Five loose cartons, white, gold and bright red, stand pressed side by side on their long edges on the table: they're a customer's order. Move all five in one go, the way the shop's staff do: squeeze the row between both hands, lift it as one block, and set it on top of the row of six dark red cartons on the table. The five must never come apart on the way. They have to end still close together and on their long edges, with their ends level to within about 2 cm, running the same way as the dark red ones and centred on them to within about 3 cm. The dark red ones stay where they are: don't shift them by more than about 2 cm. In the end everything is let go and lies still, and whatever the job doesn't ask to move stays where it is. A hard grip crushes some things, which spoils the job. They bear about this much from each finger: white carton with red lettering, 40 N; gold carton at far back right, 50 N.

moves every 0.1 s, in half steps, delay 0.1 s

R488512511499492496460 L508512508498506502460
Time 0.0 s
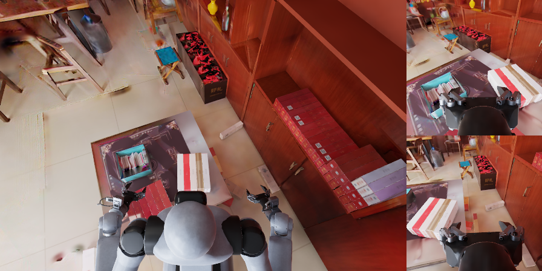C560 R571815346478560577596502526090e569768201 L406810348519557580597503475090e407764199

R478522521499486494460 L515524519497512507460
R467534534498478492460 L523538530496520509460
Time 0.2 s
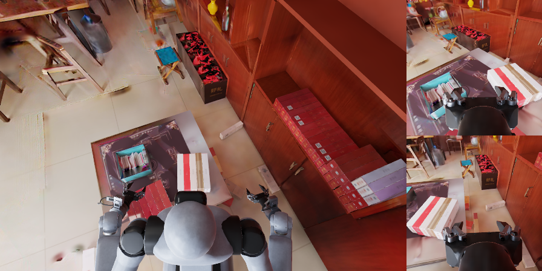C560 R569817348475561575595500531060e573769203 L407812350521559578596505471060e404764201

R460544540498474490467e589502550 L528546535496522509468e415500550
R465538534498478490479e582496547 L525540529497520507479e424494546
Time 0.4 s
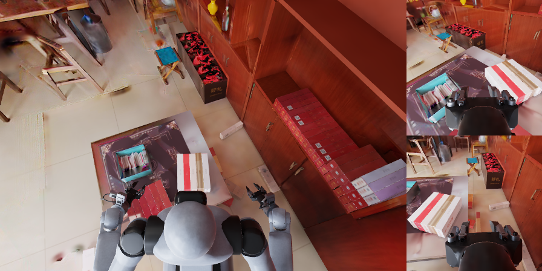C560 R566821352471562573592496539038e580770208 L409816353524560576593508464038e396765205

R462540531498478490490 L526544527496520509489
R459544538498476490500 L526548533494522511500
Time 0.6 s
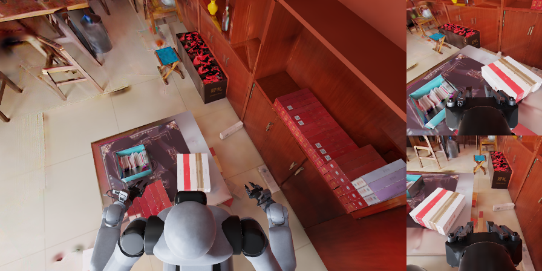C560 R562824355468564570588493546028e588770214 L412821356528562573590510457028e389765211

R465538534498478492500 L525540531496520509500
R467538534498478490500e565500570 L523540530496520509500
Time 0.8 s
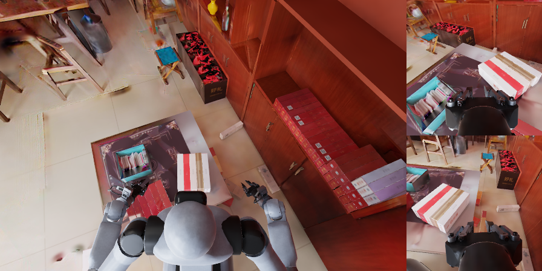C560 R558828359465565567584491553028e594771220 L414825359531564570586513451027e383766216

R459544536497474488500e570500583 L527546531496522509500e436496572
R464538533498478490500 L525540529497520507500e441492568
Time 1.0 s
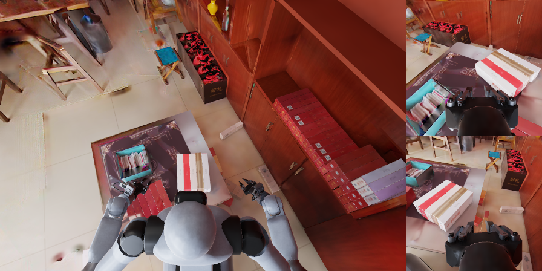C560 R554832363462567563579488561028e600772227 L417829362534566567581515444027e378766223

R464540533498478490500 L523544528496520509500
R461544537498474490500 L526548533494522511500
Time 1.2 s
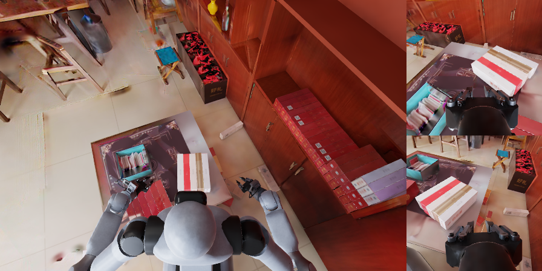C560 R551836366460569560573486566028e604773235 L419833365536568564577517438027e372765230

R467538534498478492500 L523540532496520509500
R467540534498478490500 L523540530496520509500
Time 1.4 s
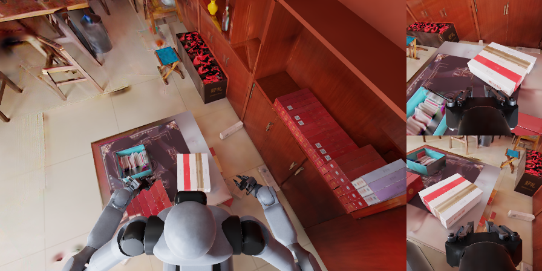C560 R547840370457571556567484572028e607774243 L422837368538570560572518433027e369766238

R459544538497474488500e523510593 L525546531496522509500
R467536536498478490500e517510584 L523540530496520509500
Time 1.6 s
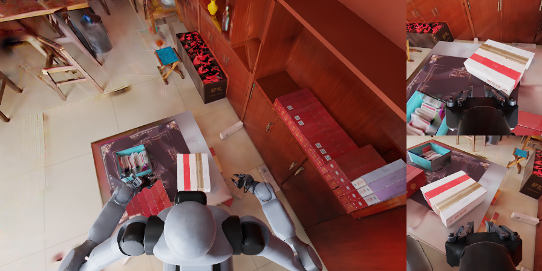C560 R543844373455573551560482578028e609775251 L424841371540572556565520427027e367767244

R469538536498478490500 L523542530496520509500e485510573
R461544537497476488500 L526546535496522511500
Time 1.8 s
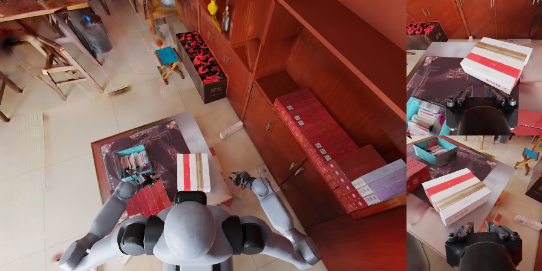C560 R540847376454575547553480583028e610777260 L427845374542575552560521422027e365769252

R467538536498480490500 L520540533496518509500
R465538534498478490500 L523540532496518509500
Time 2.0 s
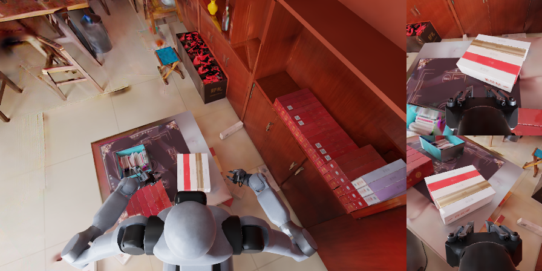C560 R536851380453577543545479587028e609779267 L429850377542577548553522418027e365770259

R464544539497474488500 L526544535496522511500
R465536536498478492500 L525538531497520507500
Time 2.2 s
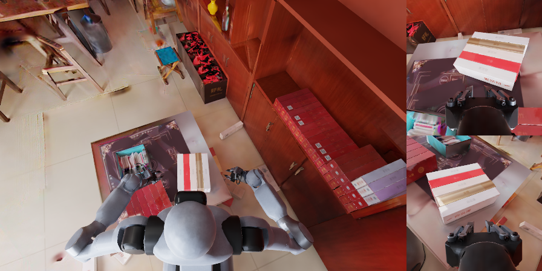C560 R532855383452579538536478591028e607782274 L432854380543579543546522414027e366773265

R467538536498480490500 L523540532497520507500
R464544539497476488500 L524548534496522511500
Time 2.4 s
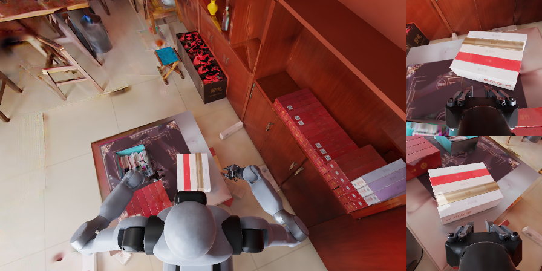C560 R529859387452581534529478593028e604784282 L434858383544581540539523411027e368776271

R465536534498478490500 L523540532496518509500
R469538538498480490500 L524538534496518509500
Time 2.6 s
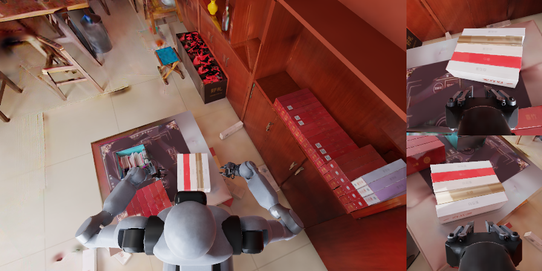C560 R525863391452583530520477595028e600786289 L436862386544583535531523408027e371779277

R467542536498478490500 L521540532496520509500
R469538534498480490500 L523536532496518509500
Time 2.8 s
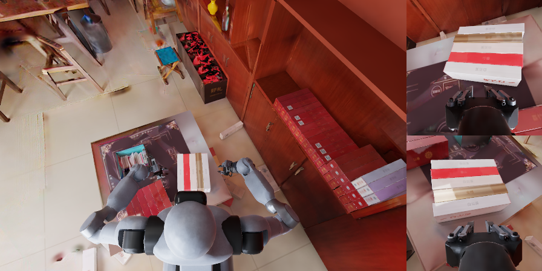C560 R521866394453584525511477597028e597787296 L439866389543585531524522405027e373781284

R486522520497488495500 L510524518497510507500
R487518515497490495500 L511518514498508502500
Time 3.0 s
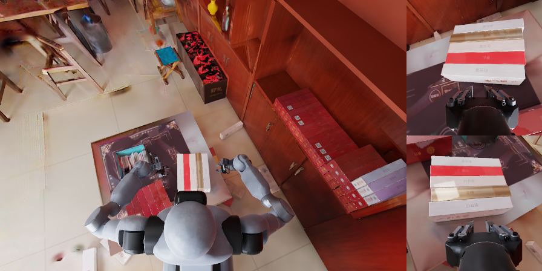C560 R519869396454586522506478597028e594787301 L440869392542586528519522404027e376782288

R487520517499490494500 L509522512499510504500
R481518516499490496500 L512520516499510504500
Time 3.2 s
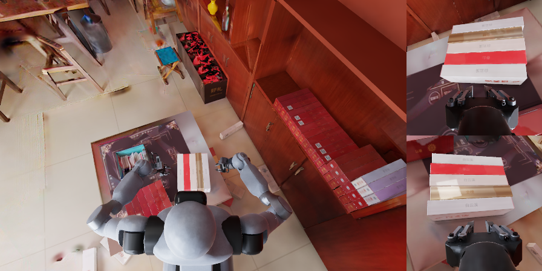C560 R518871398454587520502478598028e591787304 L441871393542587527516522404027e377783291

R490518512499492496500 L509516512497508503500
R492514510499492496500 L506512509498506502500
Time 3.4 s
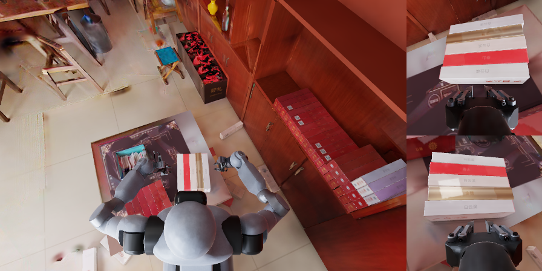C560 R517872399455587519499478598028e589787307 L442872394542587525513521403027e379783293

R493512508499494496500 L504510509498504502500
R493508508 L505510505498504502500
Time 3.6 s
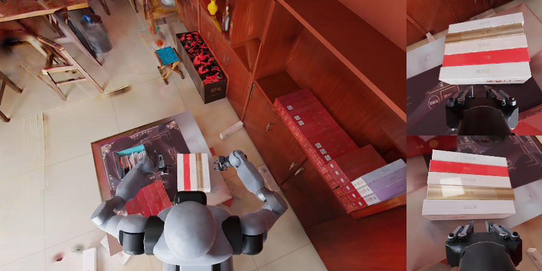C560 R516873400456588518496478598028e588787309 L443873395542588524511521403027e380783295

R493508506500496498500 L506508507
R493510506500494498500 L505508505500504502500
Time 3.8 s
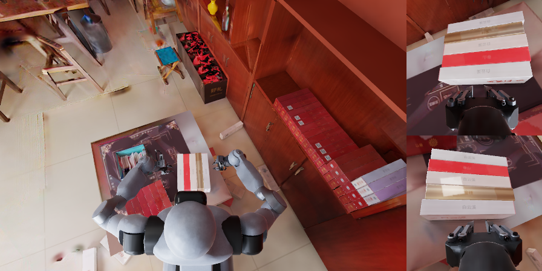C560 R515874401456588517495478598028e587787310 L443874396541588523510521403027e381784296

R495510507 L505510505498506502500
R497506503500496498500 L505506503
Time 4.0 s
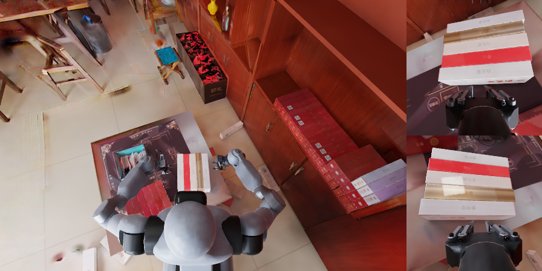C560 R514875402456588517494479597028e586787311 L443875396541588522508521402027e381784297

L503502503
hold
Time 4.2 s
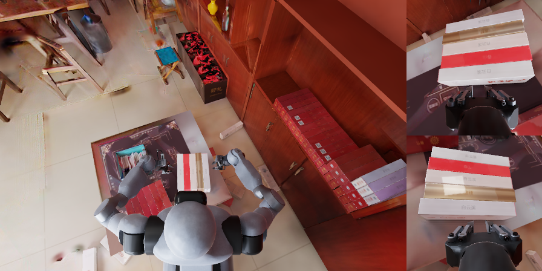C560 R514875402456588516492479597028e586787312 L444875396541589522508520402027e382784298

hold
hold
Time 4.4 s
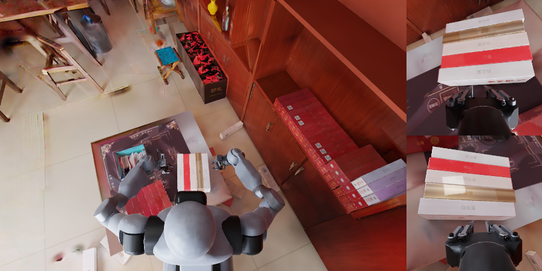C560 R514875402456589516492479597028e585787312 L444875396541589522507520402027e382784298

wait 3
R496526493 L505524493
R494550483500502500500 L508550488
R494572481 L511572485
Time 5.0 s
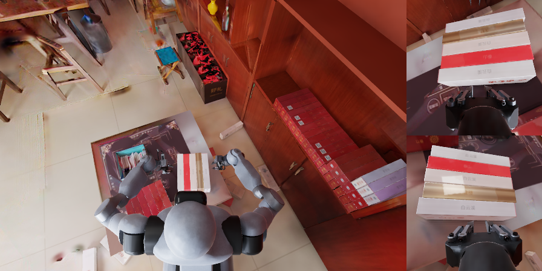C560 R513879401456588517493478597028e584789311 L445879396541588522507521403027e383785298

R493576489 L508578490
R495558497 L503558495
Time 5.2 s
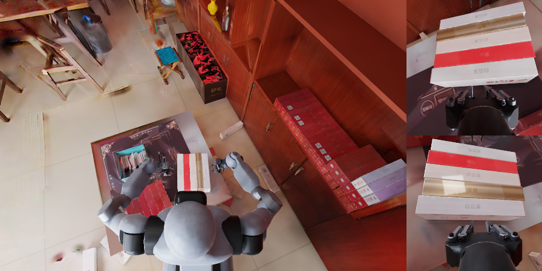C560 R512886400456588517493478597028e581790311 L446886395541588522507521402027e386787298

R499554496 L499554496
R498558498 L502558500
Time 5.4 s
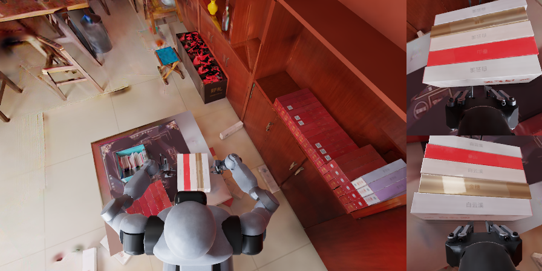C560 R512891400456588517493478597028e578792312 L446891395541588522507521402027e389789299

R489550496 L514552499
R483536498 L518536500
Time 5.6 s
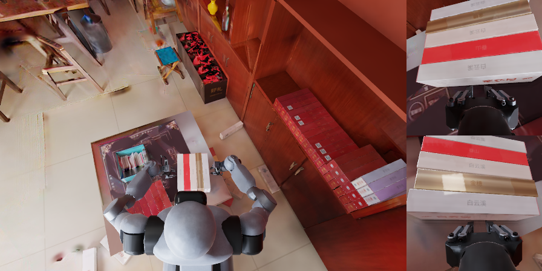C560 R511897399456589516493479597028e576793312 L448897395541589521507520402027e392791300

R475514499 L524512505
R471502498 L527500502502502498500
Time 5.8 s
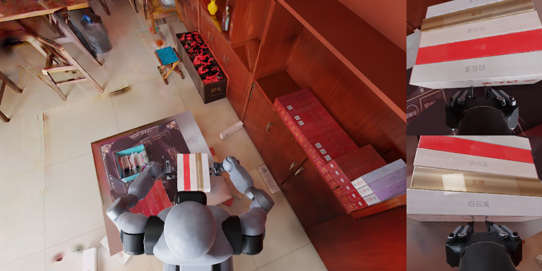C560 R509899399457589516493479597028e574793313 L449899395541589521507520402027e393791301

R458490497499498506500 L540490503503504493500
R444480496501494512500 L556482502504506491500
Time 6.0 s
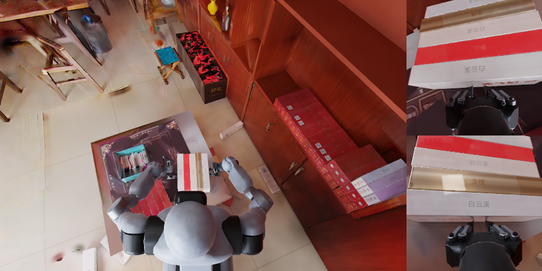C560 R509899399458589516493479598028e573793313 L450899395541589521507520402027e394792301

R426470498502492516500 L575472508505506487500
R408460500504492520500 L593462512506508482500
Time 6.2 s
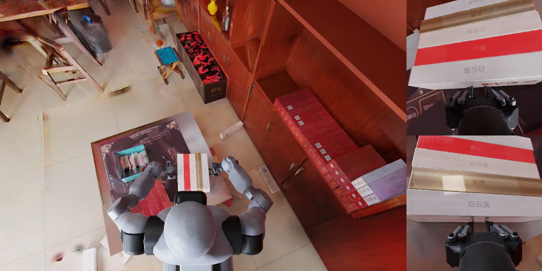C560 R508899399457589516493479598028e573794313 L450899395541589521507521402027e394792301

R408442502504494518500 L593444514506508482500
R411426503504494518500 L591428515506508482500
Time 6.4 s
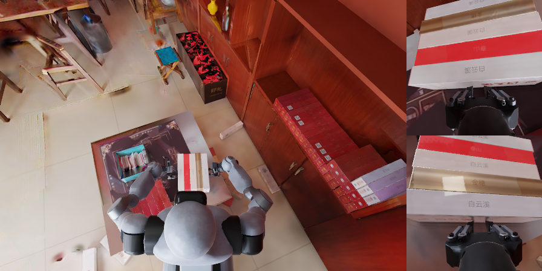C560 R508898399457589515493480598028e573794313 L450899395541589521507520402027e394792301

R413404505506492517500 L589404515508508482500
R418394502504492518500 L588394509508510482500
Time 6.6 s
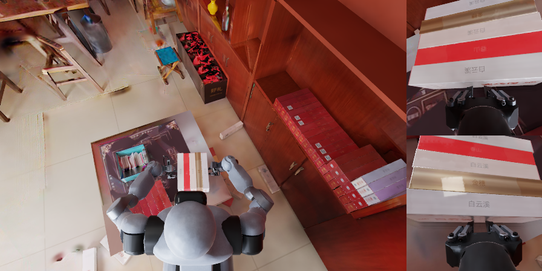C560 R507894400457589516493479598028e575793313 L450894396541589522507520402027e392791300

R420378497504492518500 L585376506506510482500
R423366495504492518500 L582364502505510485500e483494489
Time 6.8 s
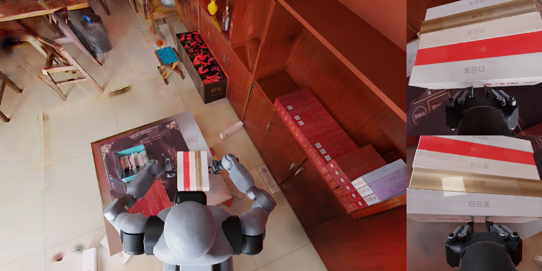C560 R507886399456589515493480598028e578792312 L450887395541589521507520402027e389789299

R415356486505490515500 L568356493507508484500e475490479
R407358476503488516500 L555360482507508484500
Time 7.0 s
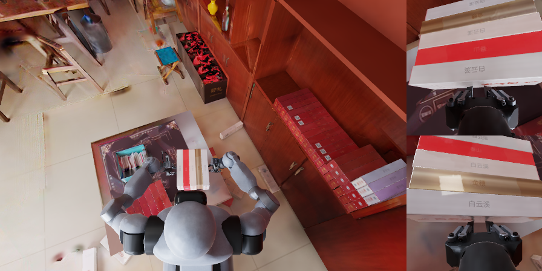C560 R507876399457589516493480598028e582790311 L450876395541588521507520402027e385787297

R389390459503486516500 L535396464507506484500
R380424451503486516500e482516492 L527430455507504486500
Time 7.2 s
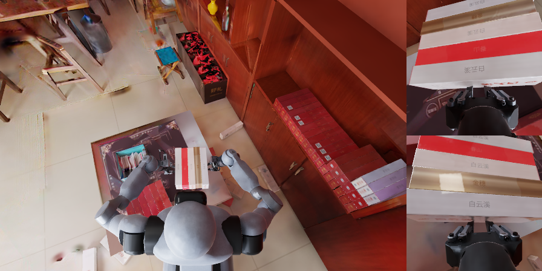C560 R503868397456588516492479597028e584789311 L447867393542588523508521403027e380785293

R378448439501484514500e473522490 L522452442503504487500
R396456455501486514500 L539460463503506487500
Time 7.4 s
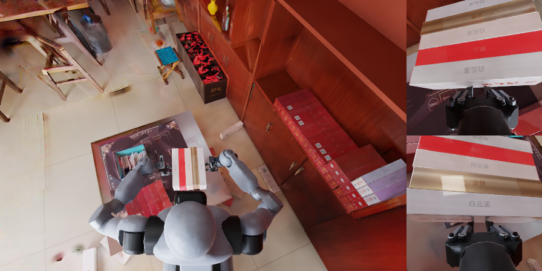C560 R498866392455588514490479597028e583790310 L442866387541588523510521403027e376782288

R397458459503486514500 L540462469505504485500
R391464450503486512500 L533464456505502485500
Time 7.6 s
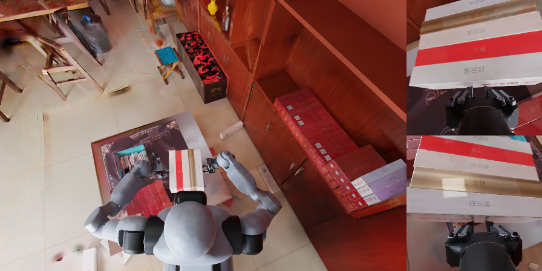C560 R496865391455588514489479597028e582791309 L439866385541588524512521403027e373780284

R375466436501482514500 L516468443505500485500
R395464452501484514500 L535468466505504485500
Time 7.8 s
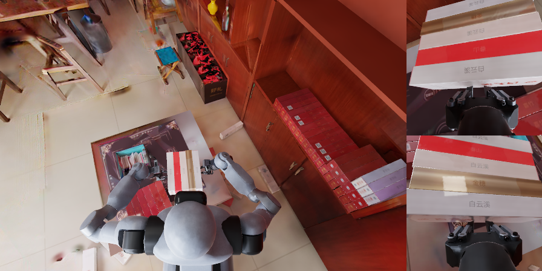C560 R490865387455588513486479597028e581792309 L434866379540588525515521403027e370778280

R399464453501486514500 L538466467505504487500
R394466446501484512500 L532462458507502484500
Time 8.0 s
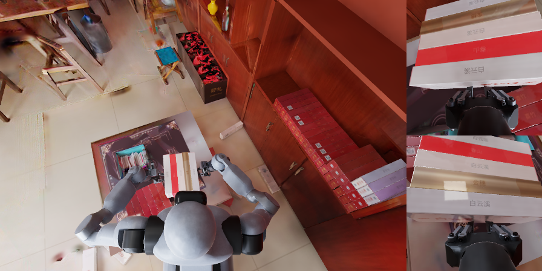C560 R488865385455588513485478596028e580793309 L431866377539588526516521404027e368775275

R379468433499480513500 L517468445505500485500
R378466431499480513500 L515468446505498487500
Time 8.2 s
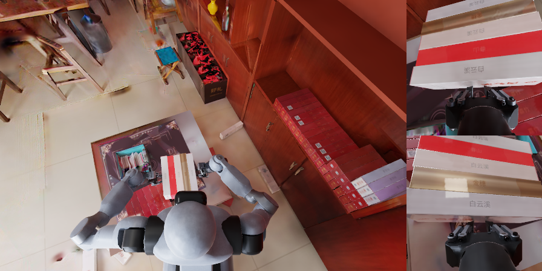C560 R482866381454588510481479596028e578794309 L426866371539588527519521404027e365771270

R381464434499482515500 L517464449507498486500e481466443
R381464432499480515500 L518464451507498484500e484464444
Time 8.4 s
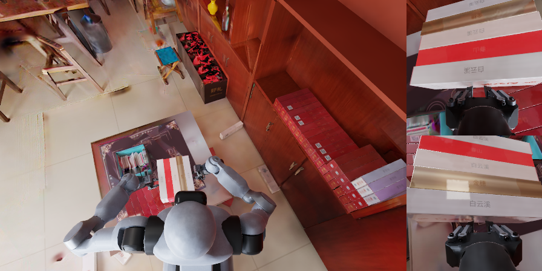C560 R476865378454588509478479595028e575794310 L421866365537588529523521405027e362767265

R382466430499480513500 L518466451505498485500
R380464428499480513500 L514464452505498487500
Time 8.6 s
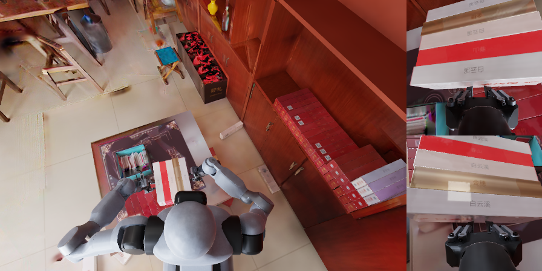C560 R471866374454588507475479594028e573795310 L416866360536588530526521406027e360761260

R382462428499480513500 L515462456507498486500
R381464426499480513500 L515464456509498486500
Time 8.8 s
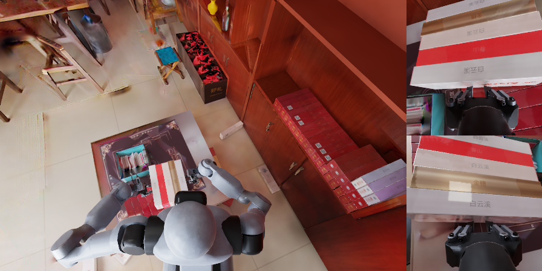C560 R465866371453588506471479593028e570796311 L410866354535588531530521407027e358755256

R382464422499480513500 L513464458509498486500
R385464423499480513500 L514464462507498486500
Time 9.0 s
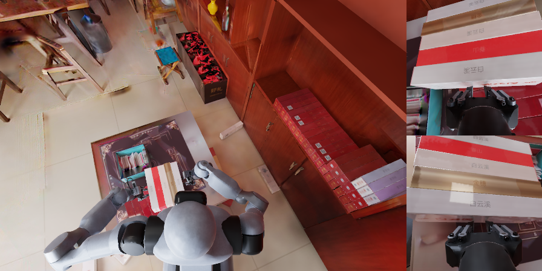C560 R459866367453588504468479592028e567797312 L405866348534588533533521408027e356748253

R384464421497480513500 L515464464507496486500
R384464419497482513500 L513464466509496484500e504464454
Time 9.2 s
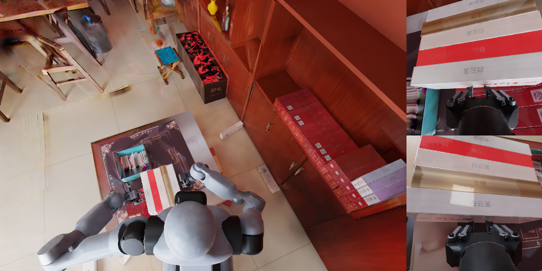C560 R454865363453588503464478591028e564798312 L400866343533588534537521409027e355743249

R388466418496482511500 L516464470509498484500e509478449
R387466416496482511500 L514464472509498486500
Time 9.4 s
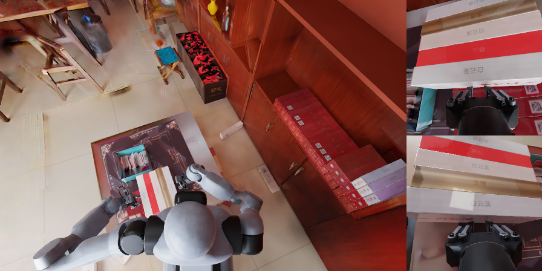C560 R449865359453588501462478590028e560798313 L396867337533588534540520411027e356740244

R382466413496484511500 L508466474510498488500
R392464419497486513500 L515466482510500488500
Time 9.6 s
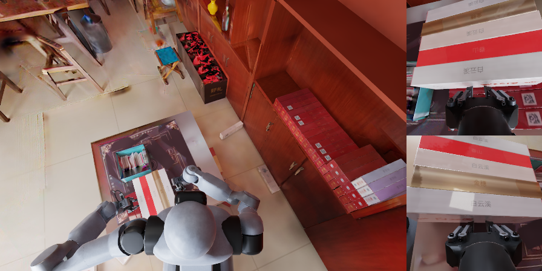C560 R443865356453588500459478589028e557799313 L391867332531588535543520412027e357739239

R392466418495486513500 L513470485510502488500
R389470414494484511500e444504504 L509470484512502487500
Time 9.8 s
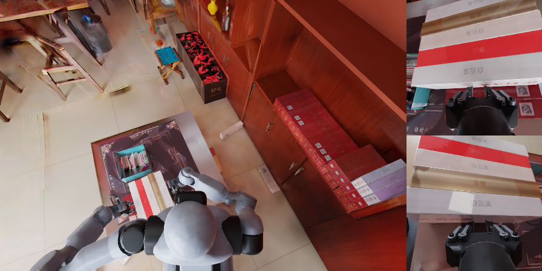C560 R438865352453588499458478588028e553799313 L387867327531588536545520413027e359737234

R405468423496486511500e454502506 L522472497512504487500
R412476427494488511500 L530480506510504488500
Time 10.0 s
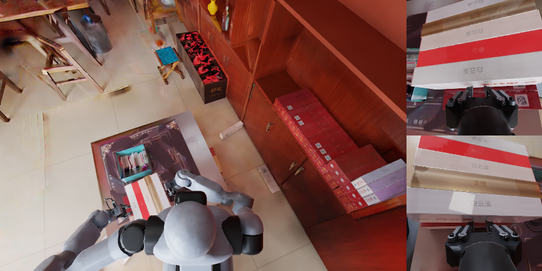C560 R433866348453588498455478587028e550799314 L383868322530588536547520414027e360737232

R415484431495490513500 L531486512512506487500
R420496434495490513500 L538500514512506487500
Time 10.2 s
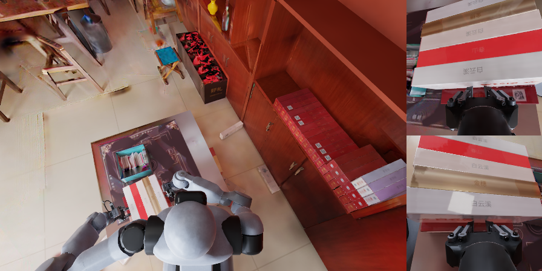C560 R430868347453588498456478587028e548800314 L380869321530588537547520414027e361737231

R433502439495490513500 L551508526512508487500
R444496453495490513500 L562498540512508487500
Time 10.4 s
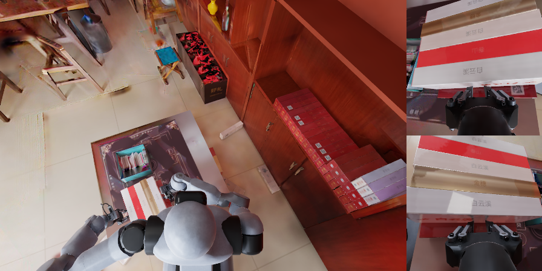C560 R429872346453588498455478587028e546800312 L379874318529588537548520414027e361738231

R445488455495490513500 L561490544512508487500
R453486453494492510500 L554484533510508490500
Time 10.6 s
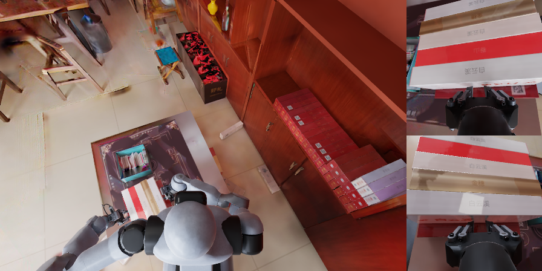C560 R430875346453588498455478587028e546801312 L379876319530588537548520414027e360740232

R461488451493494508500 L546484523508508492500
R471490463495496505500 L529490512503506495500
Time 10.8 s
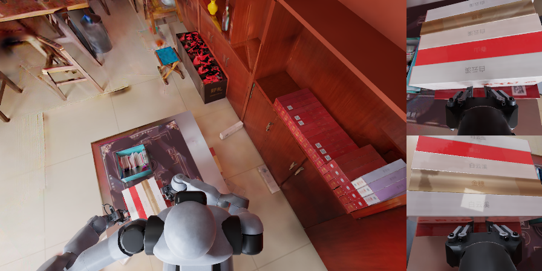C560 R430876346454589498455478587028e546801312 L380876320530588537547521414027e360740233

R482492473497496503500e499496506 L515494503502504498500
R482492475e500496508 L513494503
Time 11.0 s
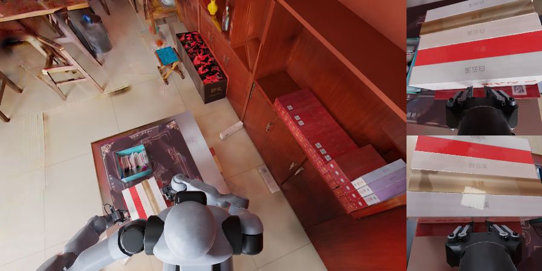C560 R430876346454589498455479587028e546801312 L379876319530588537546520414027e360740233

R490494482497498503500 L504496499500502500500
R497498488 L497498495
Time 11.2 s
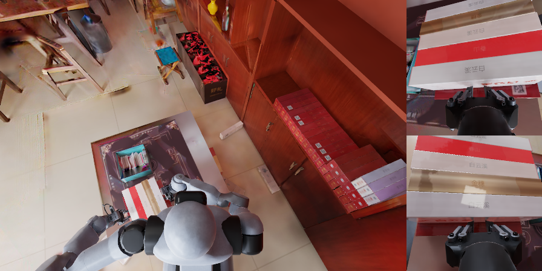C560 R430876346454589498455479587028e546800313 L379876319530588537546521414027e360739233

R502500491498500502500 L492500492498502502500
R505500495 L490502492
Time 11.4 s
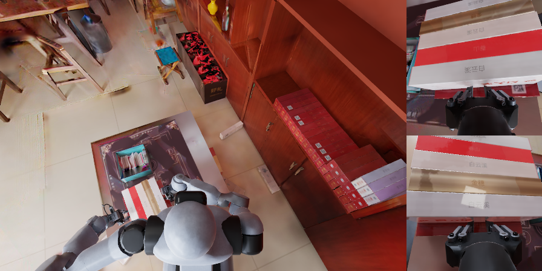C560 R430876346454589498455479587028e547800313 L378876318529588536545521413027e360739233

R512490499 L484490491
R518478506 L477480491
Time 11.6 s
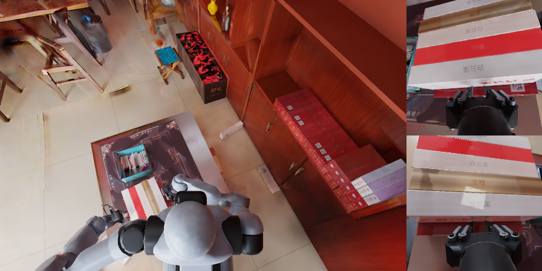C560 R431876345454589497455479587028e548800313 L377876317529589536545520413027e360738233

R512482510 L484484493
R504490507 L496494499
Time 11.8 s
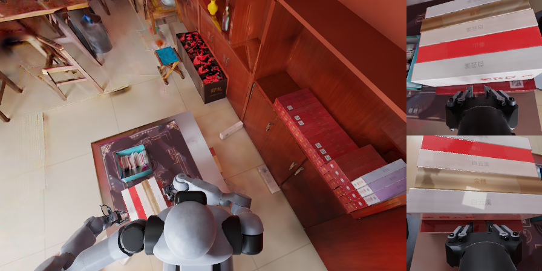C560 R433874347454589497455479587028e549800313 L375874317529589536545520413027e360737232

hold
hold
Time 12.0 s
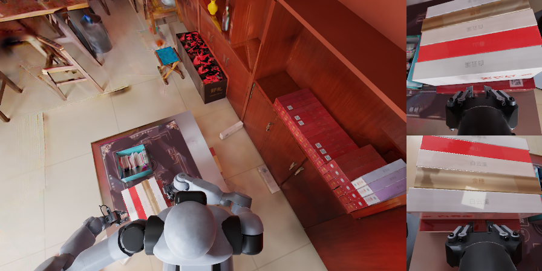C560 R433874347453588497455479587028e550800314 L375874317529589536545520413027e360737232

hold
R509478504500500500540 L491478496500500500540
R518458508500500498540 L482458492500500500540
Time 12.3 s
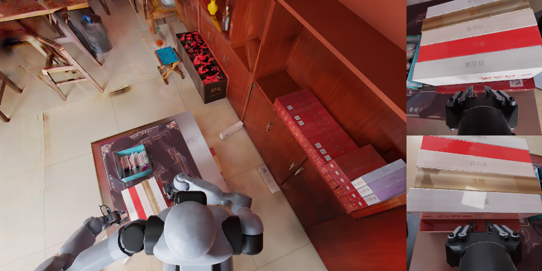C560 R434873346454589497455479587038e551799314 L375872316529589536545520413038e360735231

R527424519502500500540 L468426487500500500540
R529400522502500502531 L464404483502500500532
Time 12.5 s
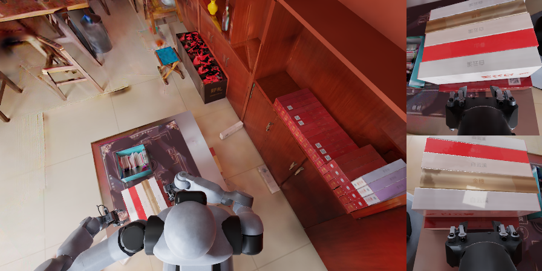C560 R437867347455589497454480587069e553798316 L373866314530589535545519413068e362732227

R526402523503500503520 L464408487502500502521
R518416518500500502510 L471422490500498502510
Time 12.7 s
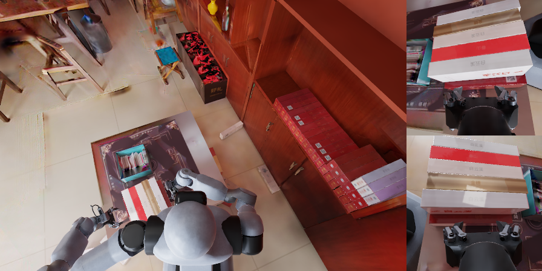C560 R440857350454589497455479587087e557795319 L369857313530589536545520413087e364727222

R512454508 L485454499
R502482508 L492484502
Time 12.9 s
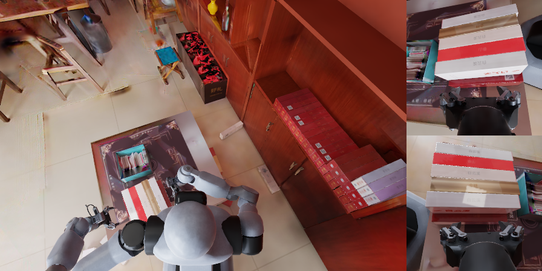C560 R441851351454589497455479587089e558794320 L367851312529589536545520413089e366725220

hold
hold
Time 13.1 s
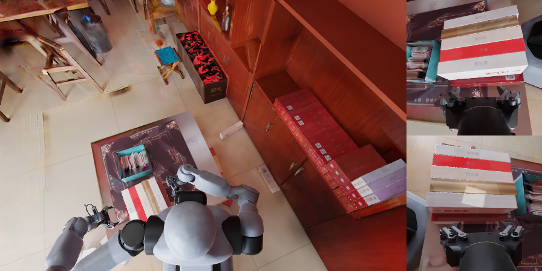C560 R441851351454589497455479587089e558794321 L367851313529589536545520413089e366725219

hold
hold
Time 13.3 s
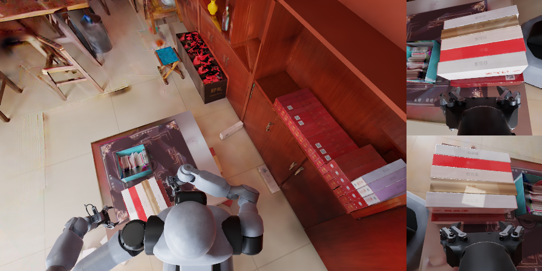C560 R441851351454589497455479587089e558794321 L367851313529589536545520413089e366725219

hold
hold
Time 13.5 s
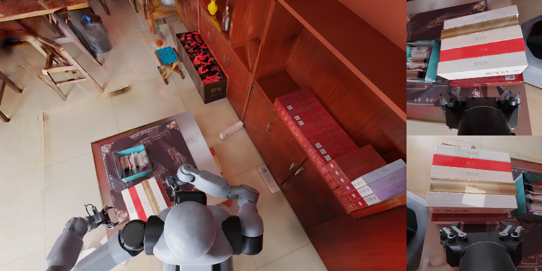C560 R441851351454589497455479587089e558794321 L367851312529589536545520413089e366725219

hold
hold
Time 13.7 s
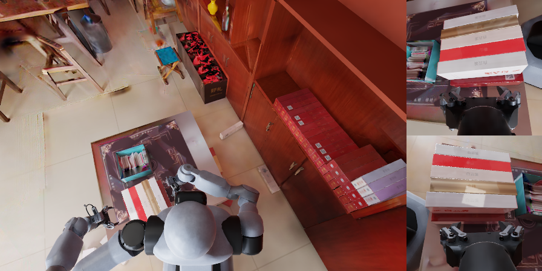C560 R441851351454589497455479587089e558794321 L367851312529589536545520413089e366725219

hold
hold
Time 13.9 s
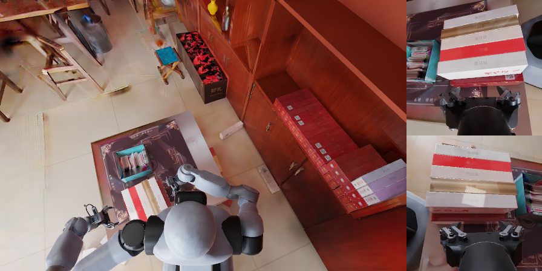C560 R441851351454589497455480587089e558794321 L367851312529589536545520413089e366725219

hold
hold
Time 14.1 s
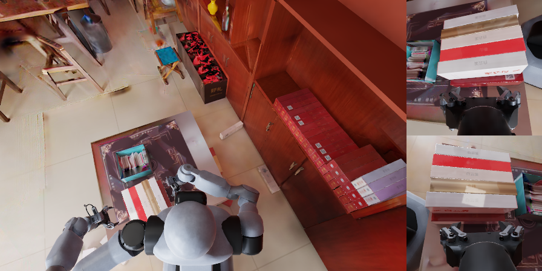C560 R441851351454589497455480587089e558794321 L367851312529589536545520413089e366725219

done
